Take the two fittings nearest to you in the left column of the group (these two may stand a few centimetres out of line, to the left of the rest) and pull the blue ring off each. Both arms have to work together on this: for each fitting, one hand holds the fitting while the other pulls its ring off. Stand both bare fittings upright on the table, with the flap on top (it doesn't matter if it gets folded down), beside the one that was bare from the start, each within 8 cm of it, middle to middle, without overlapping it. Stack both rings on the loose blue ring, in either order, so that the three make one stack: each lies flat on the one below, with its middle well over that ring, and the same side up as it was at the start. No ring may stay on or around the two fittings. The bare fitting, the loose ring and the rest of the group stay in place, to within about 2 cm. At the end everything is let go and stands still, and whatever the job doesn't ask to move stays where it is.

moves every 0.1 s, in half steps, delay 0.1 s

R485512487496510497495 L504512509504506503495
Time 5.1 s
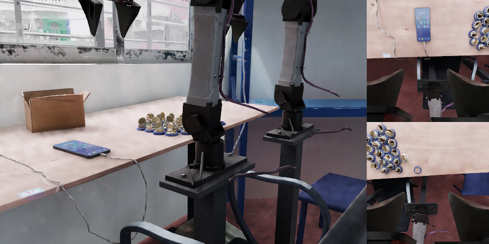C512 R538493570465589530565500576087 L452491462462588530563501578087

R469526477493518495495 L509526518505510506495
R452538465488530493492 L517534525510516511492
R446544466486540494492 L528530531514522515492
R458534478488536494492 L528514522512520512492
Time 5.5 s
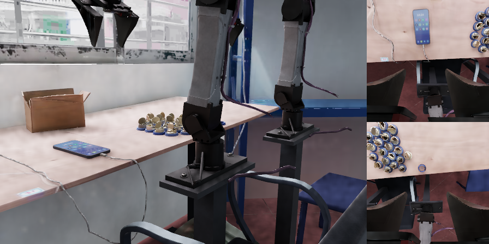C512 R533497565470591527568501573079 L451498465461586532565501576079

R458534478489540496492 L530518526512522512492
R453536471489542496492 L525526533515524513492
R456534472489538496492 L527526529512522512493
R452538474489540496492 L530526530514524511500
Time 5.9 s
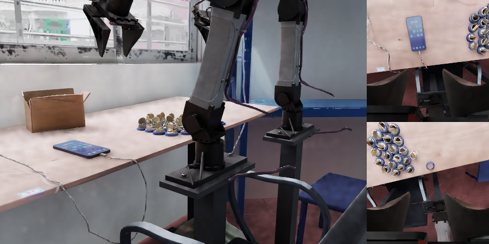C512 R526503559478594524579503562067 L454504468459582541571500571068

R449540471488544497492 L528528535516526515500
R454536473490538498492 L528524531514524511500
R450540471488540497492 L529528533513526509500
R446540466488542499492 L527530538517526512500
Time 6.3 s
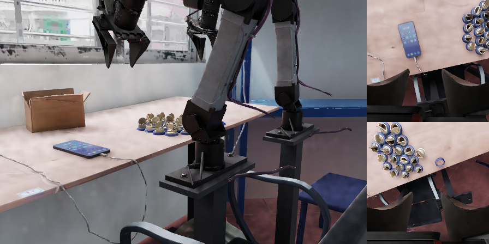C512 R519510553485597520588504547055 L456511473459576550577500564066

R450534471489536501492 L526528532514524511500
R448536470487538502492 L531528532513526509500
R444540467487540502492 L528530535517526512500
R449536467487534502492 L528526531515524508500
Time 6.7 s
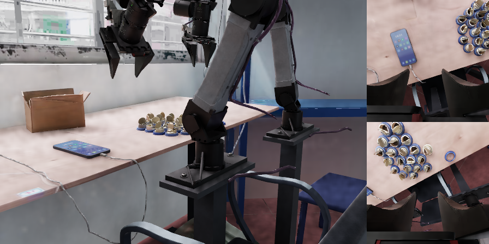C512 R512516548489598516595505532043 L458517478460570559583500556066

R444540462484536503492 L531528532515526508500
R441540460482538504492 L529528537519528511500
R447538463484534503492 L529526533515526508500
R444542458484534503495 L531530532514526506500
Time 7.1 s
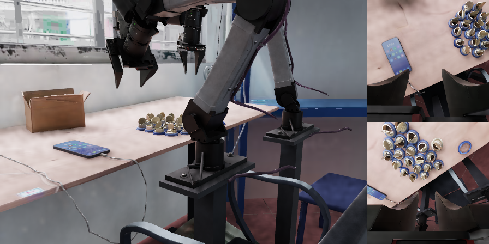C512 R503522543492599511599507516032 L461525482463564567588500548066

R442542457483536506500 L530530539518528509500
R450536460485532505500 L531526532517526507500
R449540458482534504500 L533528531516526506500
R443544454480536505500 L533528535520528508500
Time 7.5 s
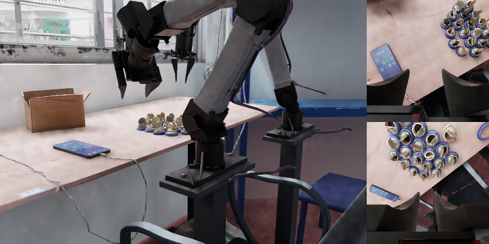C512 R495528537490599506600510500028 L463532487468558575592499540066

R450540460482532504500 L531524532516526506500
R450544455481534502500 L535532532515526504500
R445544455481536507500 L532534538518528505500
R451538459485532505500 L533538531512526503500
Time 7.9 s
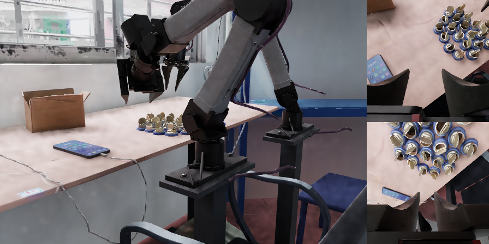C512 R487534531487599500598513484028 L466536492473548584595500531066

R464546462484530503500 L534540526511524499500
R468548471485530505500 L530530526512524501500
R473548475486528502500 L529528524511522499500
R481536478487522500500 L527522518506518499500
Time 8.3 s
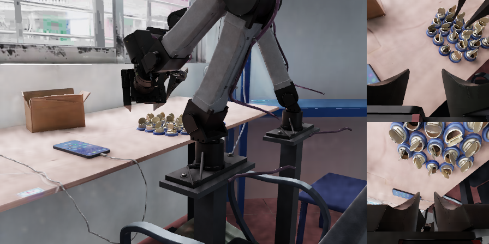C512 R481541526483598496594515470028 L468543496480542589597500522066

R485532483489516501500 L526514517506516499500
R491530486492514502500 L520510515507514501500
R495530489494512501500 L519510513507514501500
R496526491494510501500 L519510511504512500500
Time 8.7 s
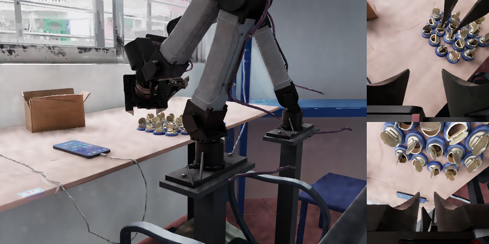C512 R479546525481598494591515461028 L470545498484539591598499517066

R494520492495508503500 L519508511504512500500
R496520491495508503500 L517506512504512500500
R496518491495508503500 L518508509504510500500
R497514493495506503500 L518506509504510500500
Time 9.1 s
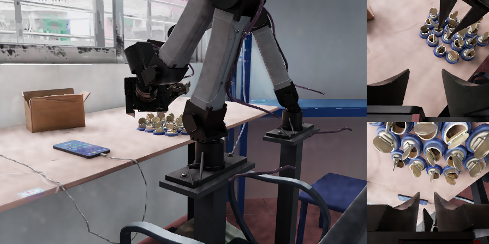C512 R479550524480598493589515457028 L470547499486537592599499515066

R495506494 L517504507504510498500
R495500494 L514500506502508499500
R496498495 L512498506502506499500
R496498495 L512496506502506499500
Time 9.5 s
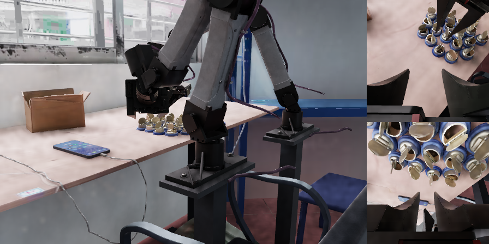C512 R479552524480598492588514455028 L471548500488537592599499513066

R496498495 L512496506502506499500
R496498495 L509496505
R496498497 L505496502
L503498501
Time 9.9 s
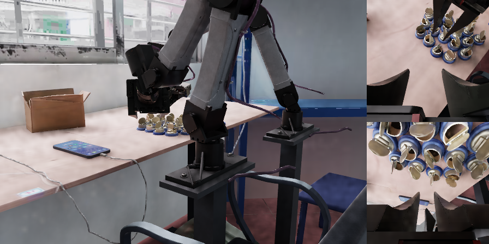C512 R479552524479598492588515455028 L472548500490536593599498511066

hold
hold
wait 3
R499512489502502499500
R500522482
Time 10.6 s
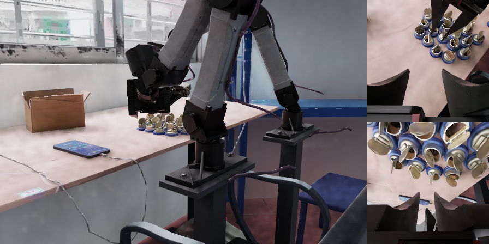C512 R478552523479597491588515455028 L473548500491536593599498511066

R504526480501504497500
R505528491
R504526503
R503528505
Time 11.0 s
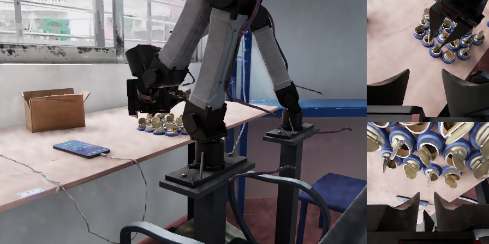C512 R478555520478597491588516454028 L473548500491536593599498511066

R505528506
R505530506
R507532505
R507534505
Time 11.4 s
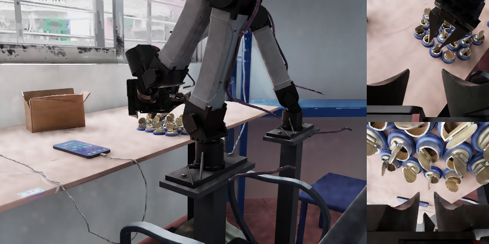C512 R478557520477597491587516454028 L473548500491536593599498511066

R507528505
R505524506
R504518505
R504516505
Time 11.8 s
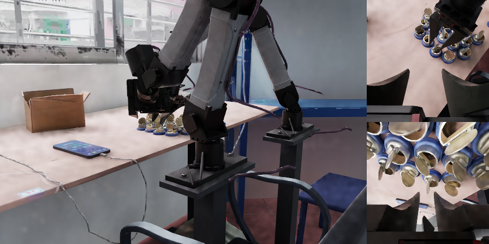C512 R478559520477597491587516454028 L473548500491536593599498511066

R505516506
R505516506
R504514505
R503510505
R500504504
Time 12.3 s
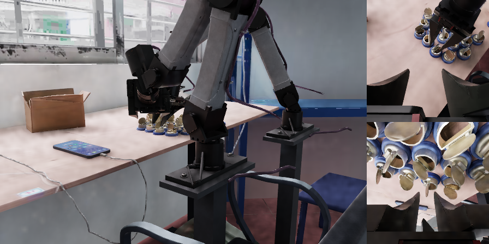C512 R478561520479597491587515453028 L473548500491536593599498511066

hold
hold
hold
hold
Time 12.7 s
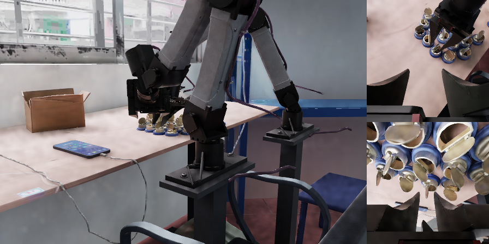C512 R478561520480598492587515453028 L473548500491536593599498511066

R500498500498500501471
R500498500499500503471
R500498500498500501488
hold
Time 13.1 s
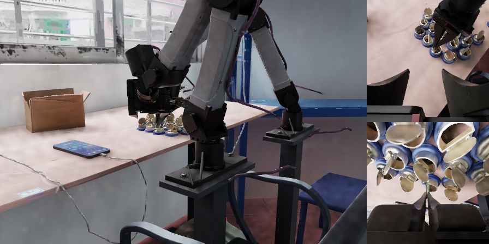C512 R478561520479597492587515453003 L473548500491536593599498511066

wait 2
R498494496
R495488494
R489474492
R482460491499496503498
R471438490501492506498
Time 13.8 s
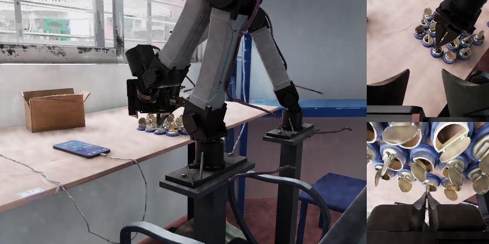C512 R480561520482598492588512453003 L473548500491536593599498511066

R461420488501488511498
R459416484501478511498
R463420482501470511498
R467444478501462511498
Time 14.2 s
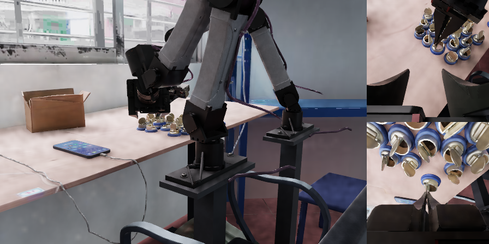C512 R478552519484598491590511457003 L473548500491536593599498511066

R472464474498456510498
R475478470499448507498
R475482467498444510498
R475480467499444512498 L504506513
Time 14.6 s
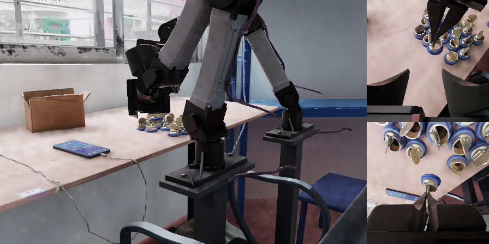C512 R476549517486598487596510475003 L473548500491536593599498511066

R478476468499446512498 L508512527
R478476473498454510498 L507520537
R478478477498462510498 L503528534495496494500
R481480483498470510498 L496520533495494494500
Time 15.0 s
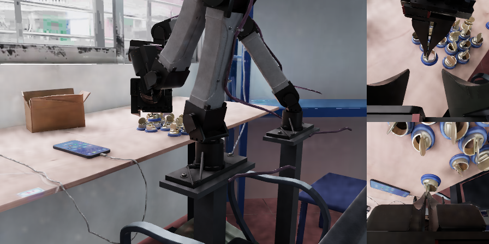C512 R474549513489598484599511497003 L474548505492534594600501508066

R483480484498474510498 L491508533497494495500
R485480487498482510498 L484498532500494496500
R484480490498486510498 L483496530501494497500
R485480492497490508498 L485496529501494497500
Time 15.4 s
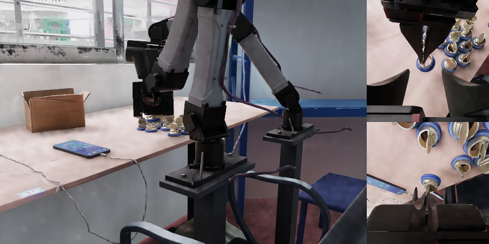C512 R474549512490598482599512506003 L475551508492536593600500508066

R485480492497492508498 L487496528
R483480493497494508498 L487496528
R488484493499496507498 L487496524
R493490495 L489496519
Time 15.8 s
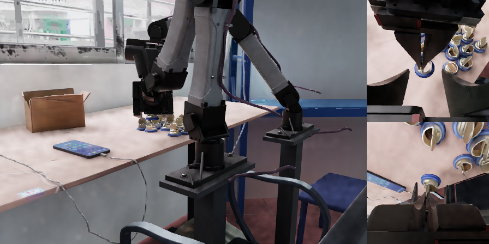C512 R473547512488598481599514509003 L474551511491537593600501509066

R498496496 L491496513
R497496499 L491496513
R498496501 L491496513
R498496501 L491496513
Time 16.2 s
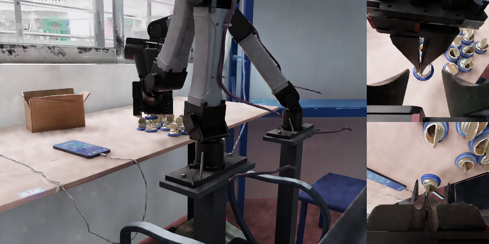C512 R472547511488597481598514510003 L474551512491537593600501510066

L494498510
L496498506
L499500503
hold
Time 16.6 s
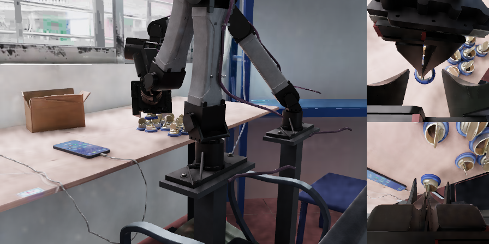C512 R472547511488597481598514510003 L473550513490536593599499511066

hold
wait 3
L497500499500500500495
L497500499500500500495
L497500499500500500492
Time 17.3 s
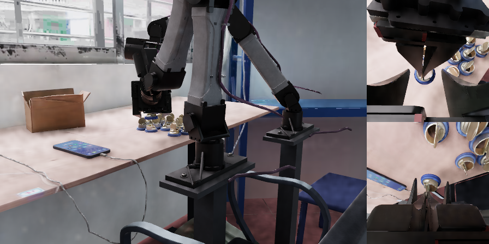C512 R472547511488597481598514510003 L473550513490536593599499511063

L497500499500502500492
L497500499500500500492
L497500499500500500492
L499500498500502500492
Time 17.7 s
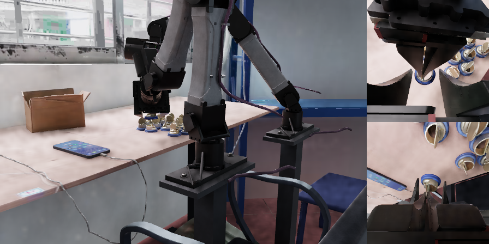C512 R472547511488597481598514510003 L473550513490536593599499511053

L500500500500502500492
L502500499500502500492
L502500499500502500492
L502500499500502500492
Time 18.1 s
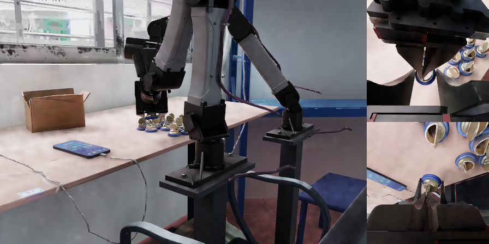C512 R472547511488597481598514510003 L473550513490536593599499511043

L502500499500502500492
R500496500 L502502499500502500495
R500492500 L502504499500500500506
R500486500 L502508499
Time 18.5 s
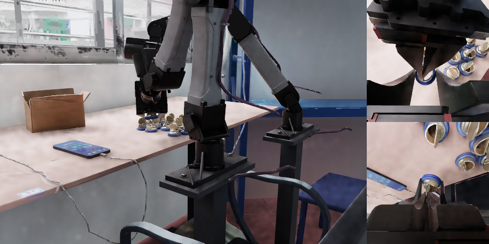C512 R472547511488597481598515510003 L473550513491536593599499510042

R498482501 L502512499
R498476501 L502518499
R498472496 L502526495
R497468495 L503534492
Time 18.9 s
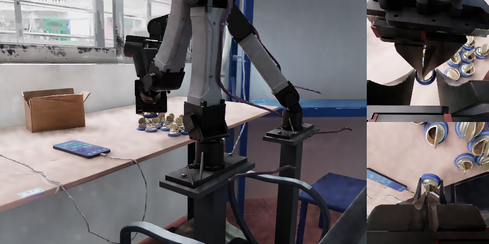C512 R472545512487598483598514510003 L473549514491534594600500509042

R497468495494500501498 L505538487494498496500
R499474498 L504532485
R499478503 L507532481
R508492521497504499498 L508524476494498496500
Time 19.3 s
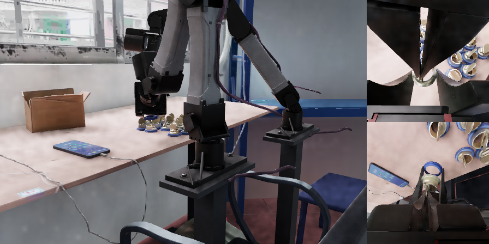C512 R472539511486597482598516510003 L472551515492533594600500509042

R518504538496506497498 L508508474494496496500
R535514559497510495498 L511486477495496498500
R548512581497514495498 L516462481
R543506570499512498498 L510460489502496504500
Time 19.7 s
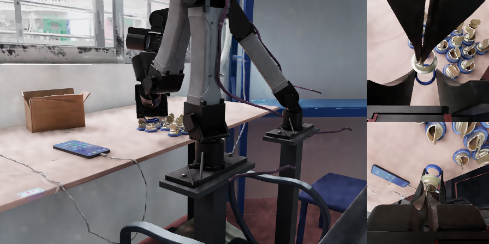C512 R473539516486597482599515506003 L474552513493537593600497509042

R544504568499512498498 L520474506502492504500
R549508565498510496498 L536490520502490504500
R554512576498514496498 L550494529501488502500
R542512560496510497498 L527496516500486500500
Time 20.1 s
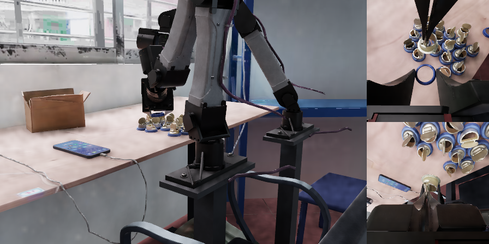C512 R479539527484597484599516498003 L479548515494536593600499507042

R544512559496510497498 L530500517499482498500
R546512560496510497498 L538498524500480500500
R555514573496512497498 L557498535502480499500
R545510561498510496498 L532500525502480499500
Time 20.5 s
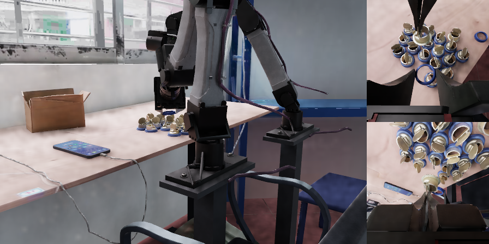C512 R484540538483597485598516490003 L489548520493536593600500507042

R546510558496508497498 L528502526499476498500
R548512559496508497498 L532500534499476498500
R557514573496512497498 L549496543502478499500
R547512557496510497498 L530500530502478499500
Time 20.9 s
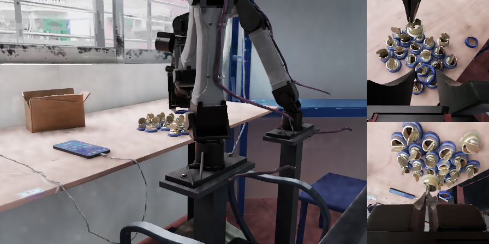C512 R489540549482597486597516483003 L498548526490537592599500510042

R546512554496508497498 L528500531502476499500
R546512555496508497498 L535496536502476499500
R553514570496512497498 L552494544502478499500
R546516554496510497498 L531498527502478499500
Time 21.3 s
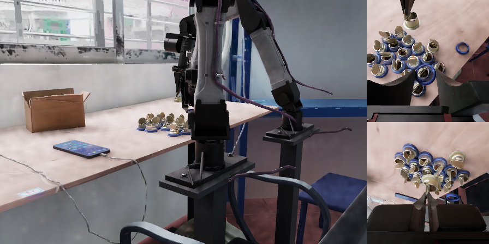C512 R494541559480597487596516476003 L507548532487537592599501514042

R537536536496506497498 L528500526502478499500
R531554523496502495498 L535502532502476499500
R533564518493502495498 L546500536502480499500
R530570512492502493498 L539500530502480499500
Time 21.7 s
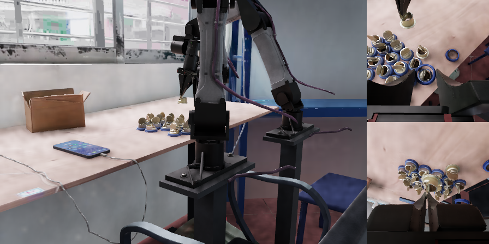C512 R497544567478597490594519472003 L516548538483537591598501518042

R526574503492502493498 L524500522502480499500
R523574493489500492498 L518500518503482501500
R524572491489500490498 L515500513503484501500
R524560491489500490498 L507502505500486500500
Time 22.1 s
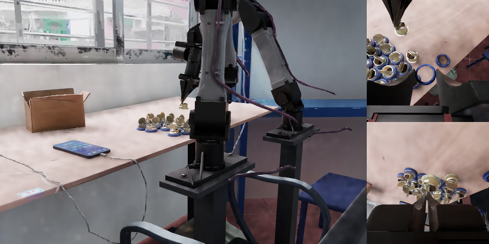C512 R498549569476597492594520472003 L523548543480536591598501521042

R524560491489500490498 L500502500500486500500
R524560491489500490498 L495502498502488499500
R523560493489500490498 L495502498502490499500
R524562491488500488498 L496504497500492500500
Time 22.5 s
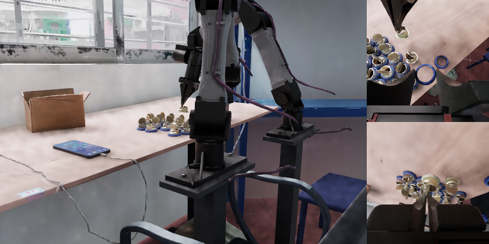C512 R498552569476597492594521472003 L523548544478537590597501524042

R524562491488500488498 L496504497501492502500
R524562491489500490498 L497502499501494502500
R524556491489500490498
R526550490489500490498
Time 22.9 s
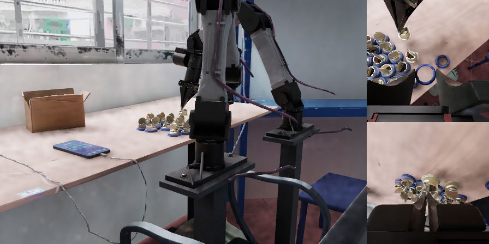C512 R498555569476597492594521472003 L523549543475537590597502526042

R526544490489500490498
R526544490489500490498
R524542491489500490498
R524542491489500490498
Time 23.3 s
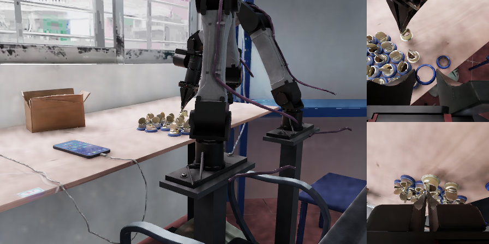C512 R498556568477597491594520472003 L523548543474536589596502527042

R521534492489500492498
R513520496493500495498
R505506497
hold
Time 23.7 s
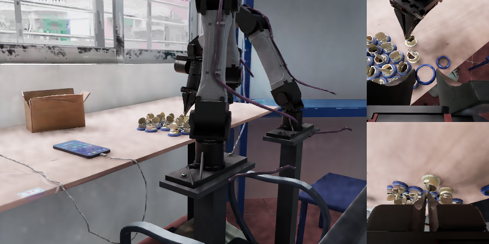C512 R501561568480597487594515471003 L523548544474536590596502527042

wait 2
L508506512
L516512524
L525522539
L527528547
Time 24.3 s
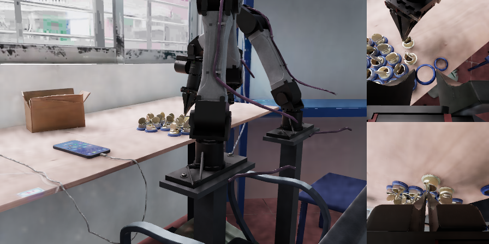C512 R501561568480597487594515471003 L525549546475536590596502526042

L527528551
L525526548
L516516534
L513514527
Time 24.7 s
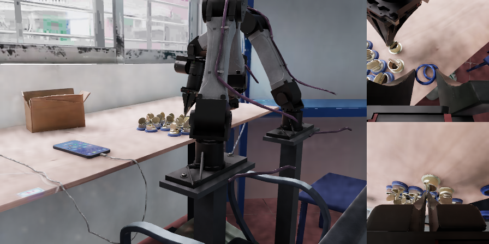C512 R501561568480597487594515471003 L530554555476536590597502525042

L508514525
L504514518
L500518504
L496518497
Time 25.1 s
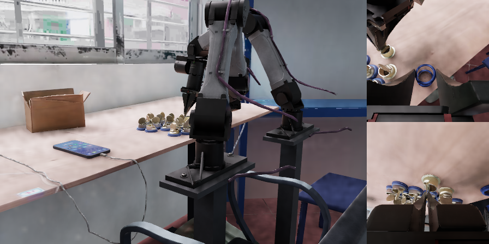C512 R501561568480597487594515471003 L532556560476536590597501526042

L496522497
L496524497
L496524495
L495524494
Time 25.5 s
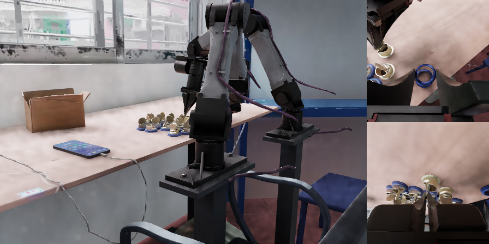C512 R501561568480597487594515471003 L532558560475535590597501526042

L495522494
L494524492
L494526492
L493522490
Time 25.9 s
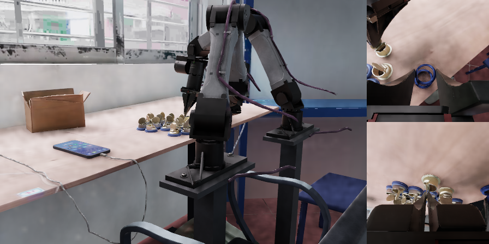C512 R501561568480597487594515471003 L533560560476535591597501526042

L493520490
L493514490
L493514490
L493516490
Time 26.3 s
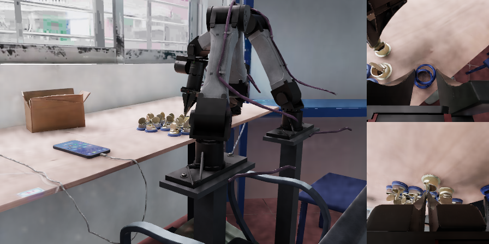C512 R501561568480597487594515471003 L533560561475535590597501526042

L493516490
L493514490
L495512489
L496510491
L496510491
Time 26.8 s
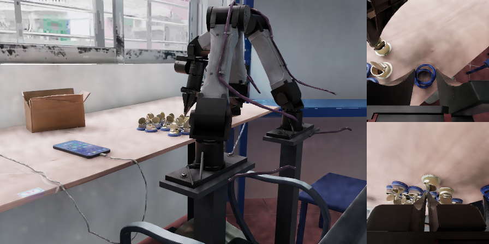C512 R501561568480597487594515471003 L532561560475535590596501527042

L497506495
L498504496
hold
hold
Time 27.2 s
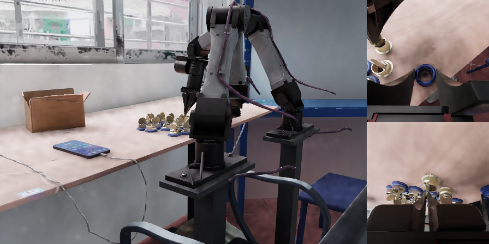C512 R501561568480597487594515471003 L532562559474536590596502527042

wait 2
R500500500501500502526 L500500500500500500524
R500500500500500500526 L500500500500500500524
R502500499500500500519 L500500500500500500516
hold
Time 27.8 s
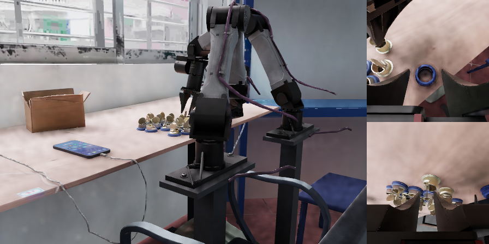C512 R501561568480597487594515471027 L532562559474536590596502527065

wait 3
R502492499 L500492500
R500484500 L500486500
R498466501 L500470500
R492448506 L501452502
R481422511507498505500 L493430490505500497500
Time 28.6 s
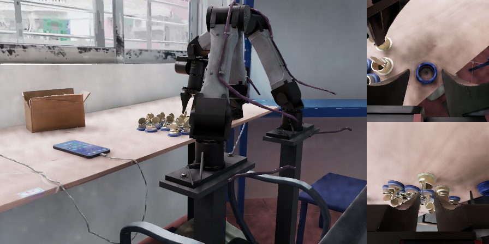C512 R503560566484597484595511470027 L531564558474539588596504527065

R474406510509494509500 L486408480511500495500
R468422489510482511500 L473404462513500496500
R465444468511472513500 L466416448512500497500
R469460464510472511500 L471436458507500497500
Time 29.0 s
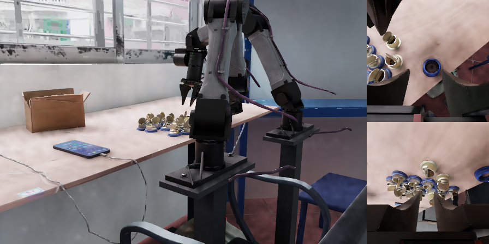C512 R501553566485597482596510472027 L529557552474539588596504527065

R469464455508468512500 L462446458507500497500
R470464452508466512500 L455450453507502497500
R469464448508462512500 L449452445507502497500
R468466442508460512500 L446452448510504497500
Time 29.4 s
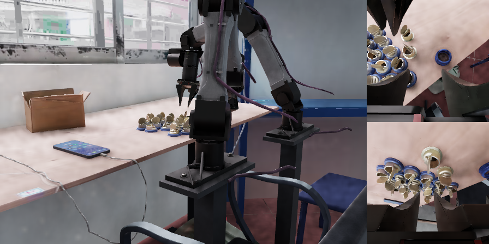C512 R499552558488597480599509487027 L523554542473540588596503528065

R466468443507458514500 L444458449509504500500
R466470443506458513500 L441468446507506501500
R465470441506458513500 L443472445507506501500
R465474441504458513500 L443472445507506501500
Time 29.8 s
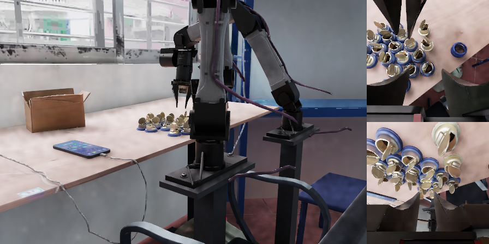C512 R496552548491597479599511506027 L513551531472539588595502530065

R467480440503458512500 L445472446507508501500
R469484440503460510500 L446472448507508501500
R468488438502458508500 L448474447507510501500
R470494437501460506500 L451476448505510502500
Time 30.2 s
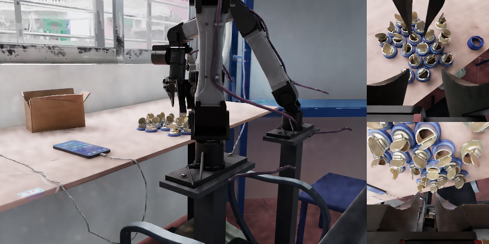C512 R492549538492597478596514525027 L502551521471539588595501531065

R470498437500458504500 L452480446505510502500
R470498437500460504500 L454482446504512503500
R470498448501464506500 L463484456504512503500
R473496453501468506500 L473482466506514504500
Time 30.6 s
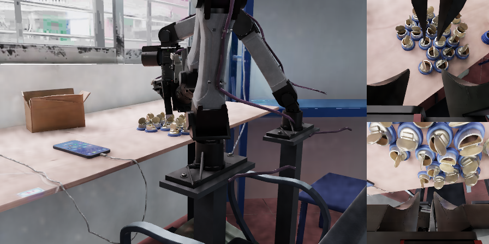C512 R489550528497597476589513543027 L492550510470539587594500533065

R477496460501472506500 L480484472506514504500
R479496466501474506500 L483486475504512503500
R481498469501478506500 L486486480504512503500
R483496479501484506500 L493484490504512505500
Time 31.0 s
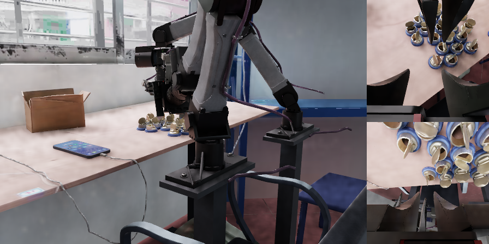C512 R487550522500597476583514554027 L487550505471538588595499532065

R490500483500488504500 L501486497504510505500
R492504484500490504500 L507488501504510505500
R493508481500490504500 L503486501504508505500
R498510477499488503500 L503486501504506505500
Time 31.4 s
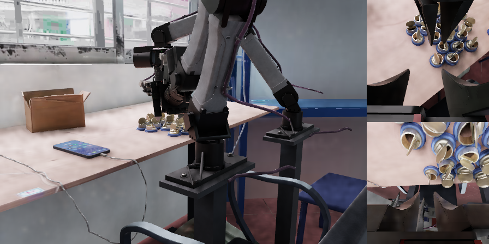C512 R487550520500597476581514557027 L486550504473538588596499529065

R502514477499488503500 L499484503504504505500
R505516478498490501500 L499486503504504503500
R505512482498492501500 L498492501
R502504486499492503500 L500494500
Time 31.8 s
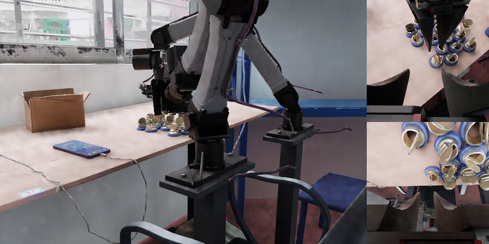C512 R487552518501597476579514559027 L486549504475537590596499528065

R500502487499494503500 L501496502
R498500487499494503500
R498500487499494503500
R499500489499494503500
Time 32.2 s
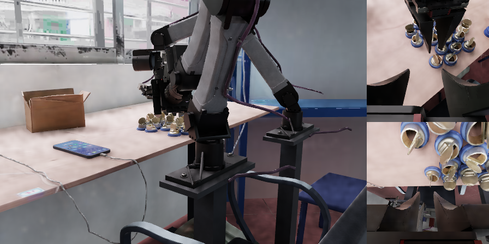C512 R487553518501597476579514559027 L487548504475536590596500527065

R500500491499494503500
R500498496
R499496498
R499496498
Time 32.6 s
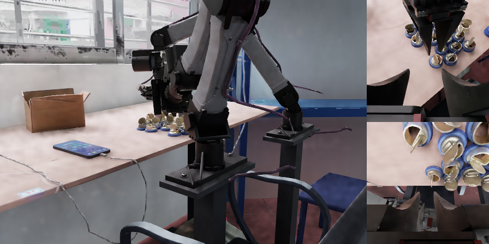C512 R487553517501597475578515561027 L487548504475536590596500527065

R499496498
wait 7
R506506499
R513516496
R513512496
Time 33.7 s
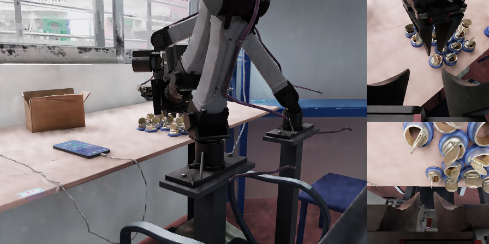C512 R488554516500597475577515562027 L487548504475536590596500527065

R509510496
R500510500
R500510500
R500510500
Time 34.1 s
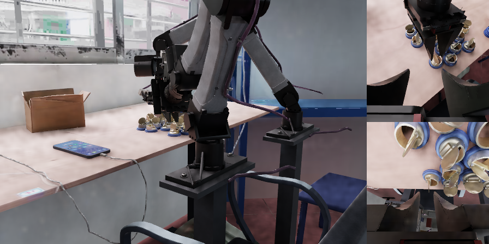C512 R489558516501597475577515562027 L486548504475536590596500527065

R500512500
R500514500
R502516499
R502512499
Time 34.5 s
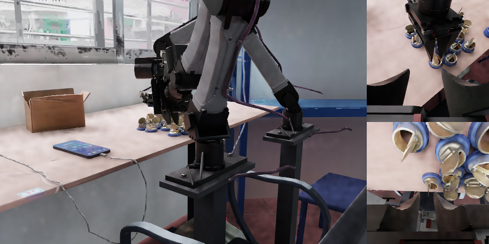C512 R489560516500597476577516562027 L486548504475536590596500527065

R502508499
R500506500
R500504500
R500504500
R500504500
R500504500
R500504500
R500504500
hold
R500504500
R500504500
R500504500
R500504500499500498472
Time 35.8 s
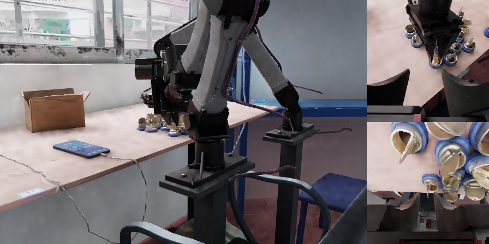C512 R489560516500597476577516562027 L486548504475536590596500527065

R500504500499500498472
R500504500500500500488
hold
hold
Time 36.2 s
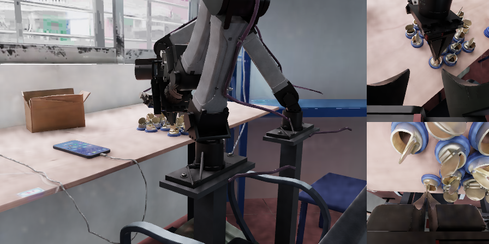C512 R489560516500597475577516562002 L486548504475536590596500527065

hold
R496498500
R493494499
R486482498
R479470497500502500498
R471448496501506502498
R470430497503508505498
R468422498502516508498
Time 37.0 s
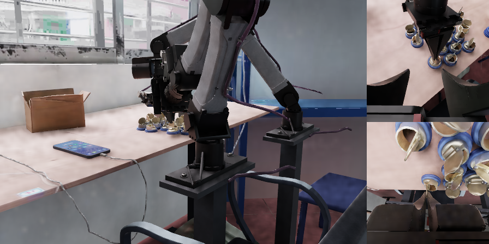C512 R488557515503597475578514561002 L486548504475536590596500527065

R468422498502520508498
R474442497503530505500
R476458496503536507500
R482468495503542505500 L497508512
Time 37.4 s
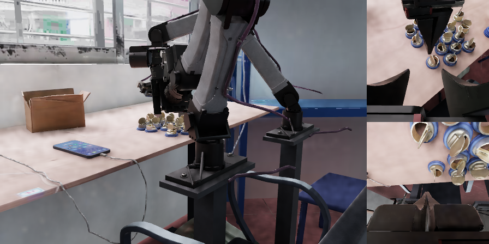C512 R484550514500597475584514553000 L486548504475536590596500527065

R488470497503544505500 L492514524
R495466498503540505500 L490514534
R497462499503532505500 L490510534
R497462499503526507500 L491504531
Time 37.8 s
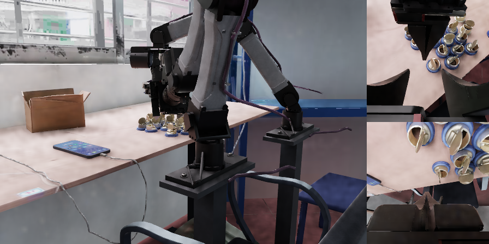C512 R482551513496597476592513536000 L485550508475537590596500527065

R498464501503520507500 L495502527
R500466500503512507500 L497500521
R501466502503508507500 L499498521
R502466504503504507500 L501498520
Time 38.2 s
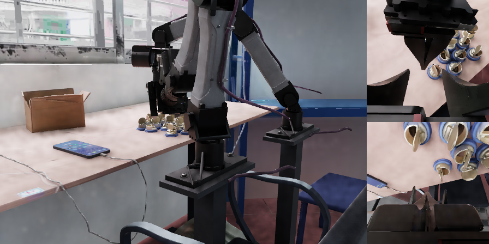C512 R482550513495597476595512528000 L483551512475537589596500527065

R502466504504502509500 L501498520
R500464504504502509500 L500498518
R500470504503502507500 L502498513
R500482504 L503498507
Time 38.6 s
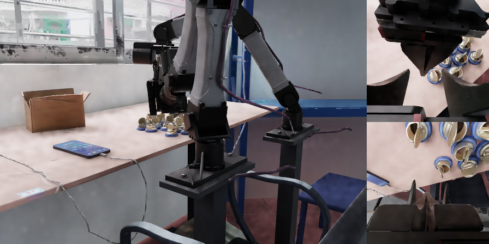C512 R482547513492597477595514527000 L482551515475537589596500527065

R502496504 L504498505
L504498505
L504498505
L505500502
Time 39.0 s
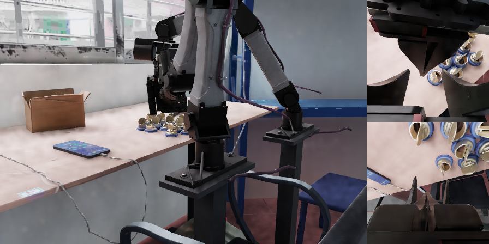C512 R482546513491597478595515527000 L482551515475537590596500527065

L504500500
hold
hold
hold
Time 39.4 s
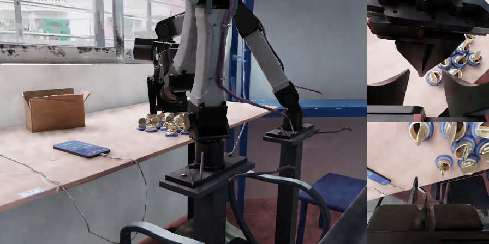C512 R482546513491597478595515527000 L483550516475536590596500527065

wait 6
R500500500500500500528 L506504471
R500500500500500500528 L513504443
R504508503500490500520 L517502425
R508516503500480500500 L516498426
R513524505500468500500 L507498450
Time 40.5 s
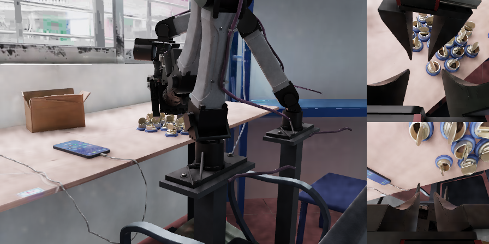C512 R482546513491597478595516528027 L485551508475536590596499527065

R518532505500460500500 L503502474
R520540506499456498500 L501506488
R523550507498454496500 L499510489
R525554506499456494500 L499510489
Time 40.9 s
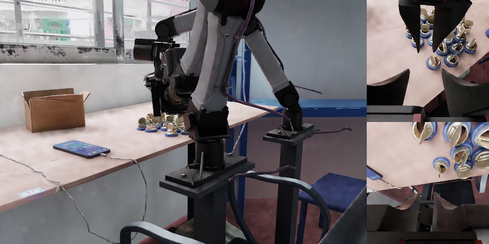C512 R484547514492597478588518543027 L486549505474535590596499528065

R525556506498458492500 L499510489
R520558504497470493500 L500508491
R514560502497480493500 L500502496
R512554501497488493500
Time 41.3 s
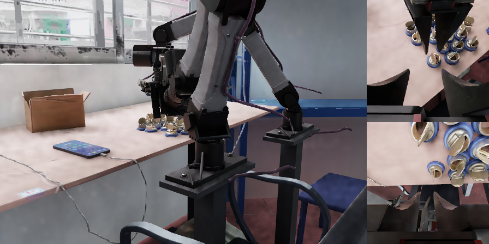C512 R486551514496597477580517558027 L486551503475536590596499527065

R507550501497494495500
R505546502497496495500
R507546501497496495500
R504546500497496495500
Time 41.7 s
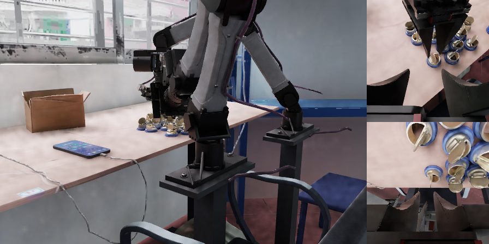C512 R487555514497597477578517560027 L486551503475536590596499527065

R507548501497496493500
R505548502497496493500
R507544501497498493500
R507538501497498493500
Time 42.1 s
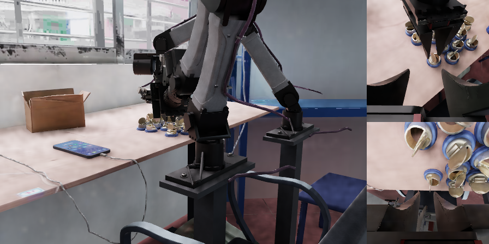C512 R487557515497597477578517560027 L486551503475536590596499527065

R507532501497498493500
R504530500497498495500
R504530500497498495500
R504530500497498495500
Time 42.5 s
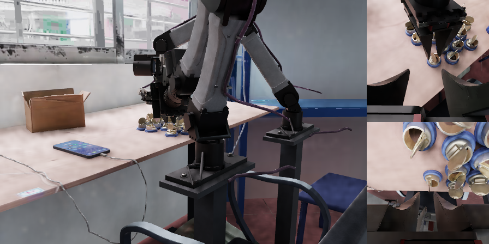C512 R487558515497597477578516560027 L486551503475536590596499527065

R505526502497498495500
R503516501
R500504500
hold
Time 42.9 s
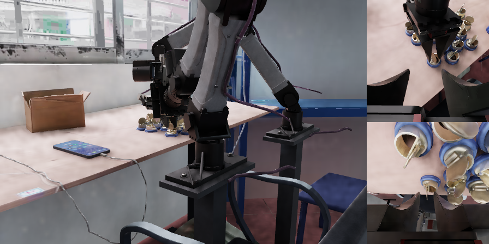C512 R488562514500597476578515561027 L486551503475536590596499527065

hold
hold
hold
R499498503500500500472
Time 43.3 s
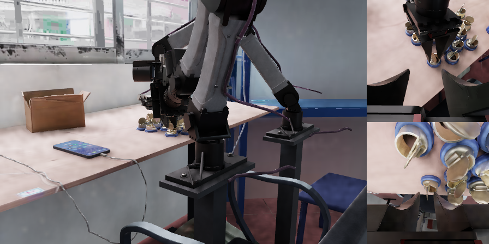C512 R488562514500597476578515561027 L486551503475536590596499527065

R499498503500500500472
R498498501500500500488
hold
hold
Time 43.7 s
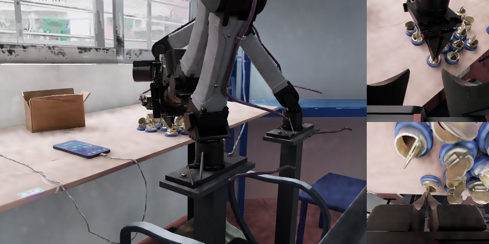C512 R488562515500597476578515561003 L486551503475536590596499527065

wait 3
R495494498
R490490498
R481478498
R472466498
R469448495501504506498
R471438494501508506498
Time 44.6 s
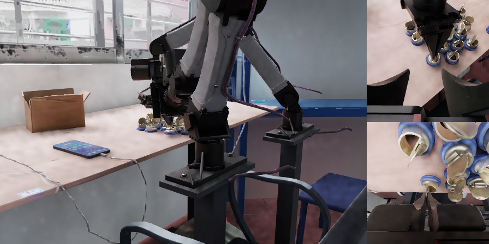C512 R487559515502597475578514561003 L486551503475536590596499527065

R473432491501514506498
R471428490501520506498
R475444490500528504498
R479458488501536506498
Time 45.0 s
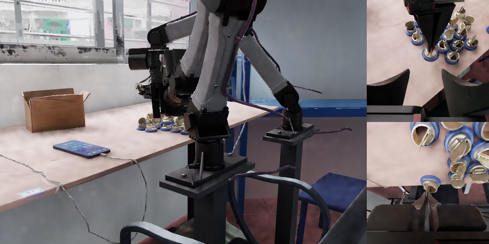C512 R484551515500597476582514556003 L486551503475536590596499527065

R485470487501540506498 L495500513
R491468486501544506498 L491500528
R499464489502538504498 L489500541
R497462490503532505498 L488492548
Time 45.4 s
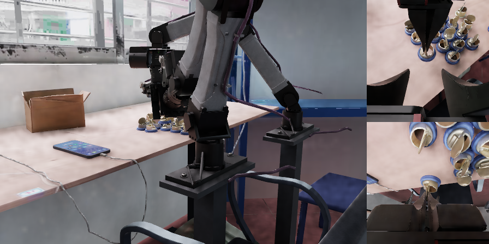C512 R482551514497597476590513541003 L485552504475538589596499527065

R497466493503526505498 L488484548
R499470494503522505498 L490486540
R500472496503514505498 L495488536
R500470496503510507498 L497488535
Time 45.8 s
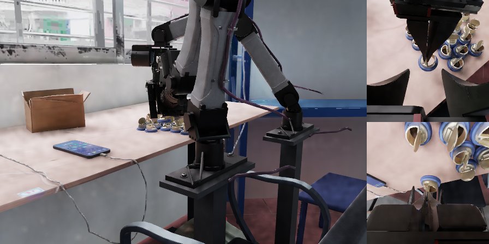C512 R482550513495597476595512530003 L483552509474538589596500528065

R500470496504506509498 L497488535
R500470496504504509498 L499488536
R500470496504504509498 L499488536
R499474498503502507498 L501490530
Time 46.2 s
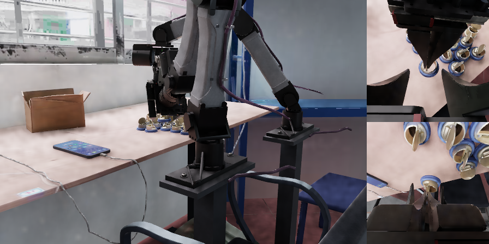C512 R482549513493597477595513527003 L482552512474538589596500528065

R499486498 L502490523
L505490520
R501504497 L504490518
R501504497 L504490518
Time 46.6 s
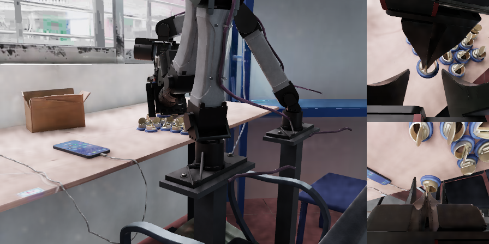C512 R482546513490597478595515526003 L482552512474538589596500528065

R501504497 L504490518
L503492516
L503494510
L500498504
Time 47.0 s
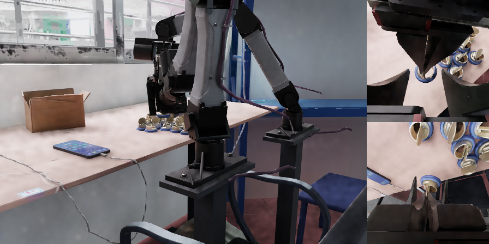C512 R482546513490597478595515527003 L482551515475536590596500527065

hold
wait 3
L500492500500500500495
L500488500500500500495
L500488500500500500492
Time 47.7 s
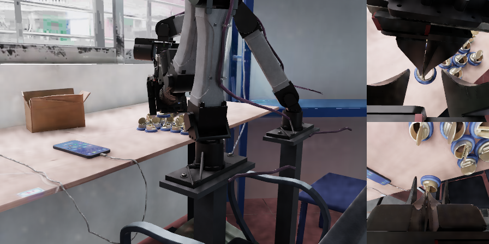C512 R482546513491597478595515527003 L482551515475537590596499527063

L500486500503500501492
L500484500504500503492
L500484500504500503492
L500484500504500503492
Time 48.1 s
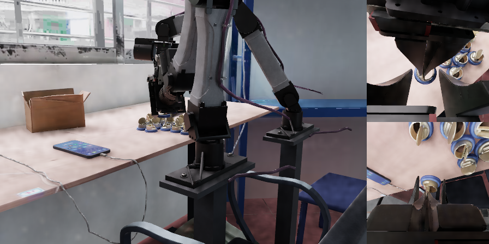C512 R482546513491597478595515527003 L482551515475538589596499527052

L502484499504500503492
L502488499503500501492
L502496499500500500492
L500498500500500500492
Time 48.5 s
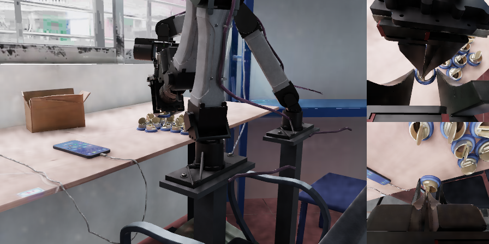C512 R482546513491597478595515527003 L482550515475537590596500527044

L500498500501500502495
R501498502 L500500500501500502495
R501496502 L500502500500500500506
R501490502 L500506500
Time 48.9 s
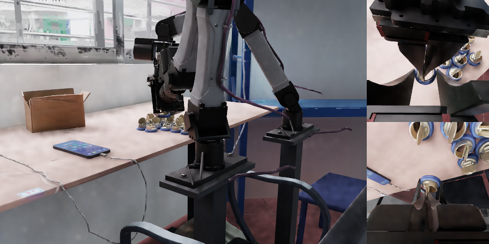C512 R482546513491597478595515527003 L482550515474537589596500528044

R499484503 L500510500
R497476504 L500516500
R496470502 L500520500
R496466502 L500528496
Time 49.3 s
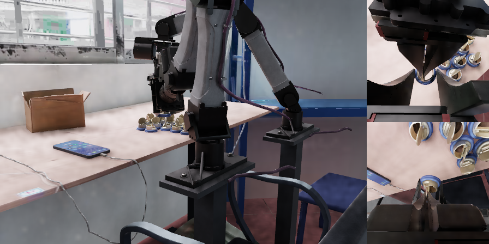C512 R482545514491598480595515527003 L482549516475535590596500527044

R496462500 L501538488
R494458496493500503498 L499546485492498497500
R493458495490500503498 L500558476489498496500
R503466507490500503498 L501550469485498496500
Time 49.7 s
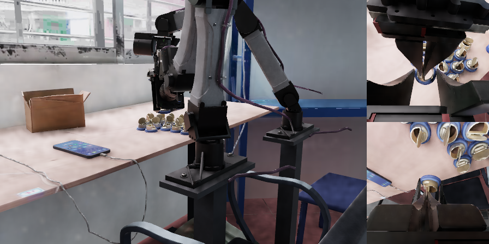C512 R482542516491598483595513527003 L482547518475529592597500526044

R511476519488498503498 L502538463482496495500
R522486545494498505498 L510510471488496497500
R537490569495498504498 L513478481
R536486561498498505498 L510482489
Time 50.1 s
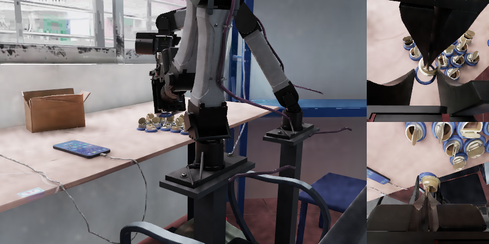C512 R485542518494598479596512526003 L484549515476536590597499526044

R535480563500496509498 L521492508
R538482566501494511498 L533498526
R544484579501496511498 L546506536
R530480559503496510498 L523512525495494498500
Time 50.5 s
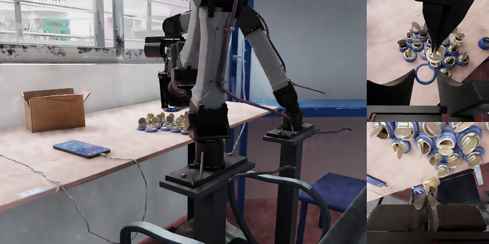C512 R492543528495597477596511525003 L490545517477534591597500524044

R531480556503494510498 L526516527495492498500
R535480559503492510498 L537516536495492498500
R544484574502494508498 L555520545495494498500
R536482561502496508498 L533520531495490498500
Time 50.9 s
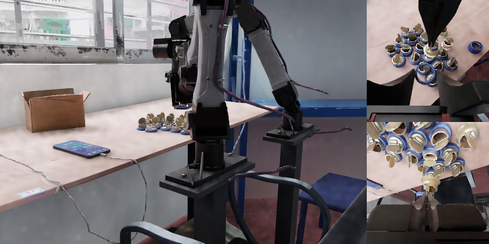C512 R497544538494597477596512525003 L498545523478535591597501523044

R538482557502494508498 L531518532496490500500
R542484560502494508498 L536516538497490499500
R548484572502494508498 L552518548496492500500
R540482556501496506498 L533520533496492500500
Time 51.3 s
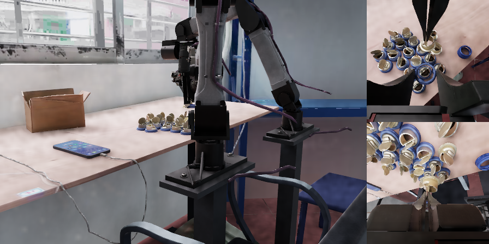C512 R502544548493597477596513525003 L507545530478534591597501523044

R539484554501494506498 L533520531496490500500
R539488559501494506498 L539526535494490501500
R544492574503494505498 L556526547493492499500
R532492558503496505498 L534528530494492501500
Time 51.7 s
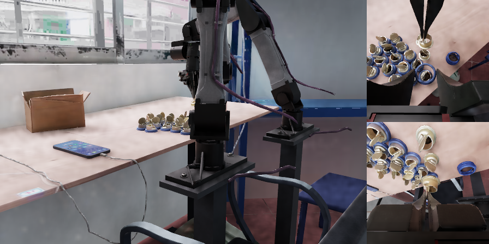C512 R509544557492597477596514525003 L516544538477534591597500524044

R519510544503494505498 L528530535496492500500
R509528533503494505498 L530538543494492501500
R512546534502496504498 L542544555494494501500
R515566522 L541552558492494502500
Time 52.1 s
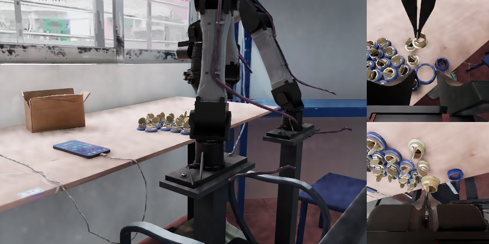C512 R512546564490597479595516526003 L524545545477533591597500525044

R516574510495498498498 L531556556492494502500
R512562503494498496498 L519554544492494502500
R511554504495498498498 L513552536492496502500
R507548505 L512548530493496503500
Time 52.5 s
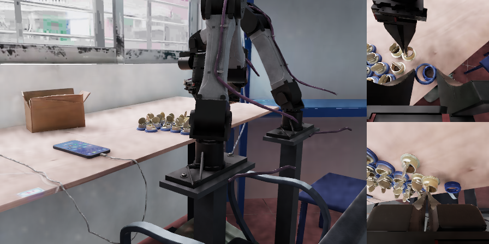C512 R513556565490597478595516527003 L530548555476534591597500526044

R509540505 L511546523493496503500
R511526504 L504550509492496502500
R509516505 L497554499492496502500
R505510506 L492556497492496502500
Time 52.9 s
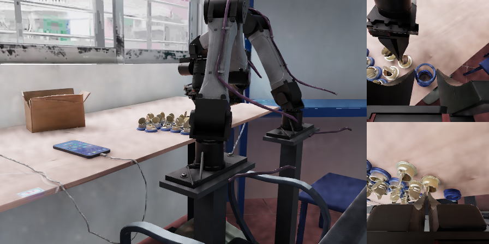C512 R514561565490597478595516527003 L533550559476534591597500526044

R505508506 L494558496493498503500
R505508506 L493556495493498503500
R505508506 L492556493492498502500
R504506505 L491560491490498503500
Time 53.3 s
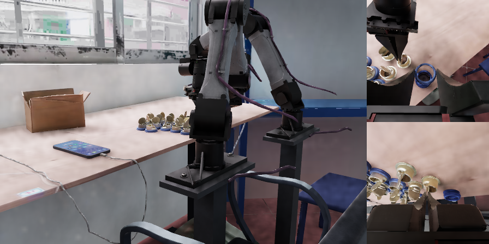C512 R514561565490597478595516527003 L533552560476533591596499526044

L490562489490498503500
L490564489488498503500
L489560487488498503500
L489556487488498503500
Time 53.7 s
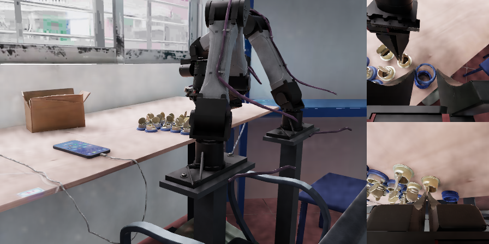C512 R515562566491597477595516527003 L533554560476532591596499526044

L489552487490498503500
L489550487490498503500
L489552487490498503500
L490552485488498503500
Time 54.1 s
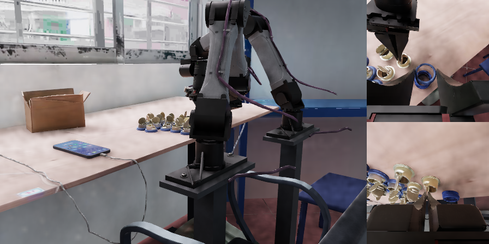C512 R514562566490597477595516527003 L533554560476532591596499526044

L490546485490498503500
L489530487493498503500
L491518491
L494508496
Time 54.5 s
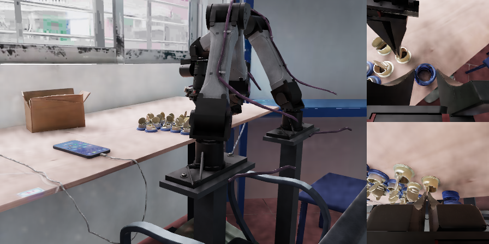C512 R514562566490597477595516527003 L533559559475536590596501526044

L496504497
hold
hold
hold
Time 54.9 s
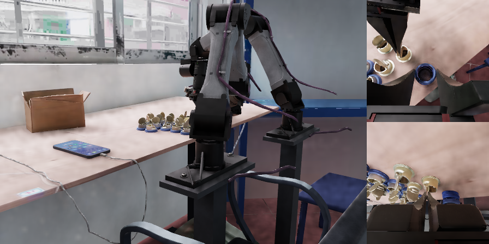C512 R514562566490597477595516527003 L532560559474536590596501527044

hold
hold
R498500501502500499526 L500500500500500500522
R498500501502500499526 L500500500500500500522
R498500501502500499519 L500500500500500500515
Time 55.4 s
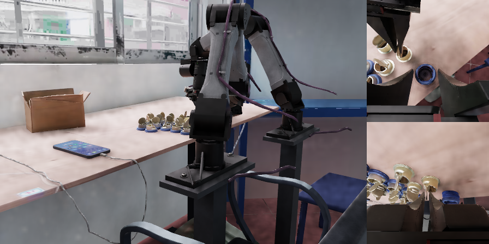C512 R514562566490597477595516527018 L532560558474536590596502527057

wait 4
R498494501 L500494500
R498490501 L500490500
R496476502 L500478500
R496466502 L501466502
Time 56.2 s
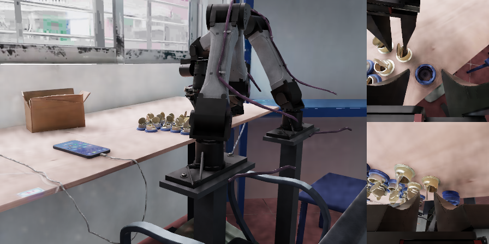C512 R514561566490597477595516527028 L532561558474537589596502527065

R495452504 L502444504
R494442505 L503418510507500497500
R490438507 L505394515513500496500
R490438507 L507378523519500493500
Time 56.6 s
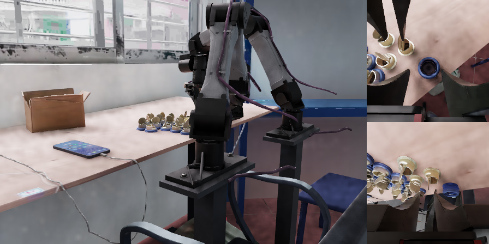C512 R514555566492597475595515527028 L531562555473543586596506527065

R493454503 L508392527519500493500
R495468503504500505500 L509410524517500494500
R498478501 L509426523515500495500
R498478501 L507432519515500495500
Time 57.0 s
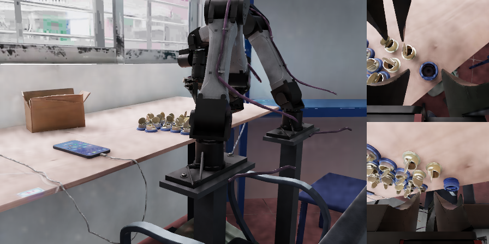C512 R513551567491597476595515527028 L531557556473542587596505527065

R498480501 L506430522515500495500
R498480501 L506430522515500495500
R498480501 L507438519513500496500
R498482501 L503458512509500496500
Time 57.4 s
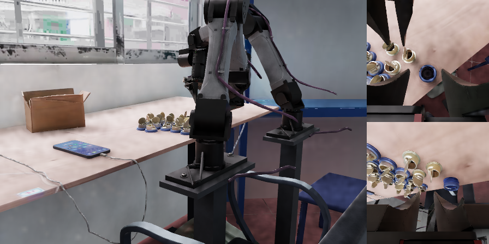C512 R513551567491597475595515527028 L532551558474538589596503527065

R498484501 L502486504
R498490501 L500504500
R499496498 L502506499
L502506499
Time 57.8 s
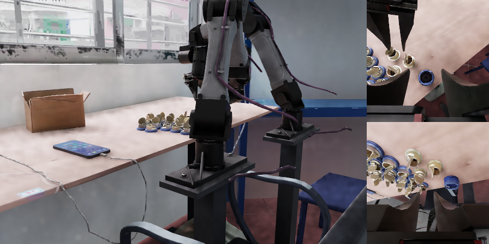C512 R513549567490597477595517527028 L532547559474536590596501527065

L502504499
L500504500
L500504500
hold
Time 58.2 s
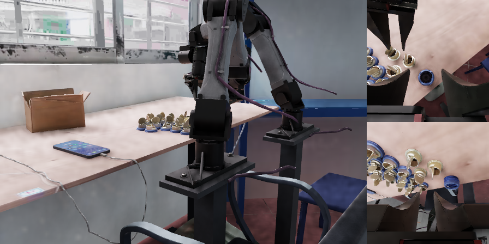C512 R513549567490597477595517527028 L532547559474536590596501527065

hold
L500504500
hold
hold
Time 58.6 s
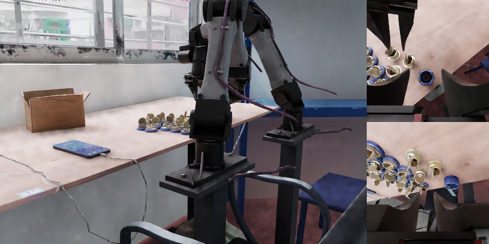C512 R513549567490597477595517527028 L532547559474536590596501527065

hold
L502504499
hold
hold
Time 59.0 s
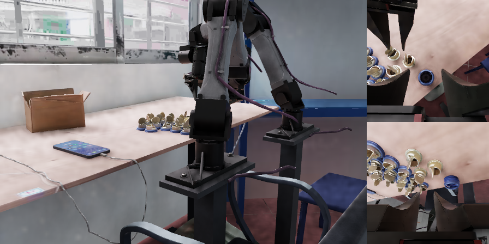C512 R513549567490597477595517527028 L532547559474536590596501527065

done
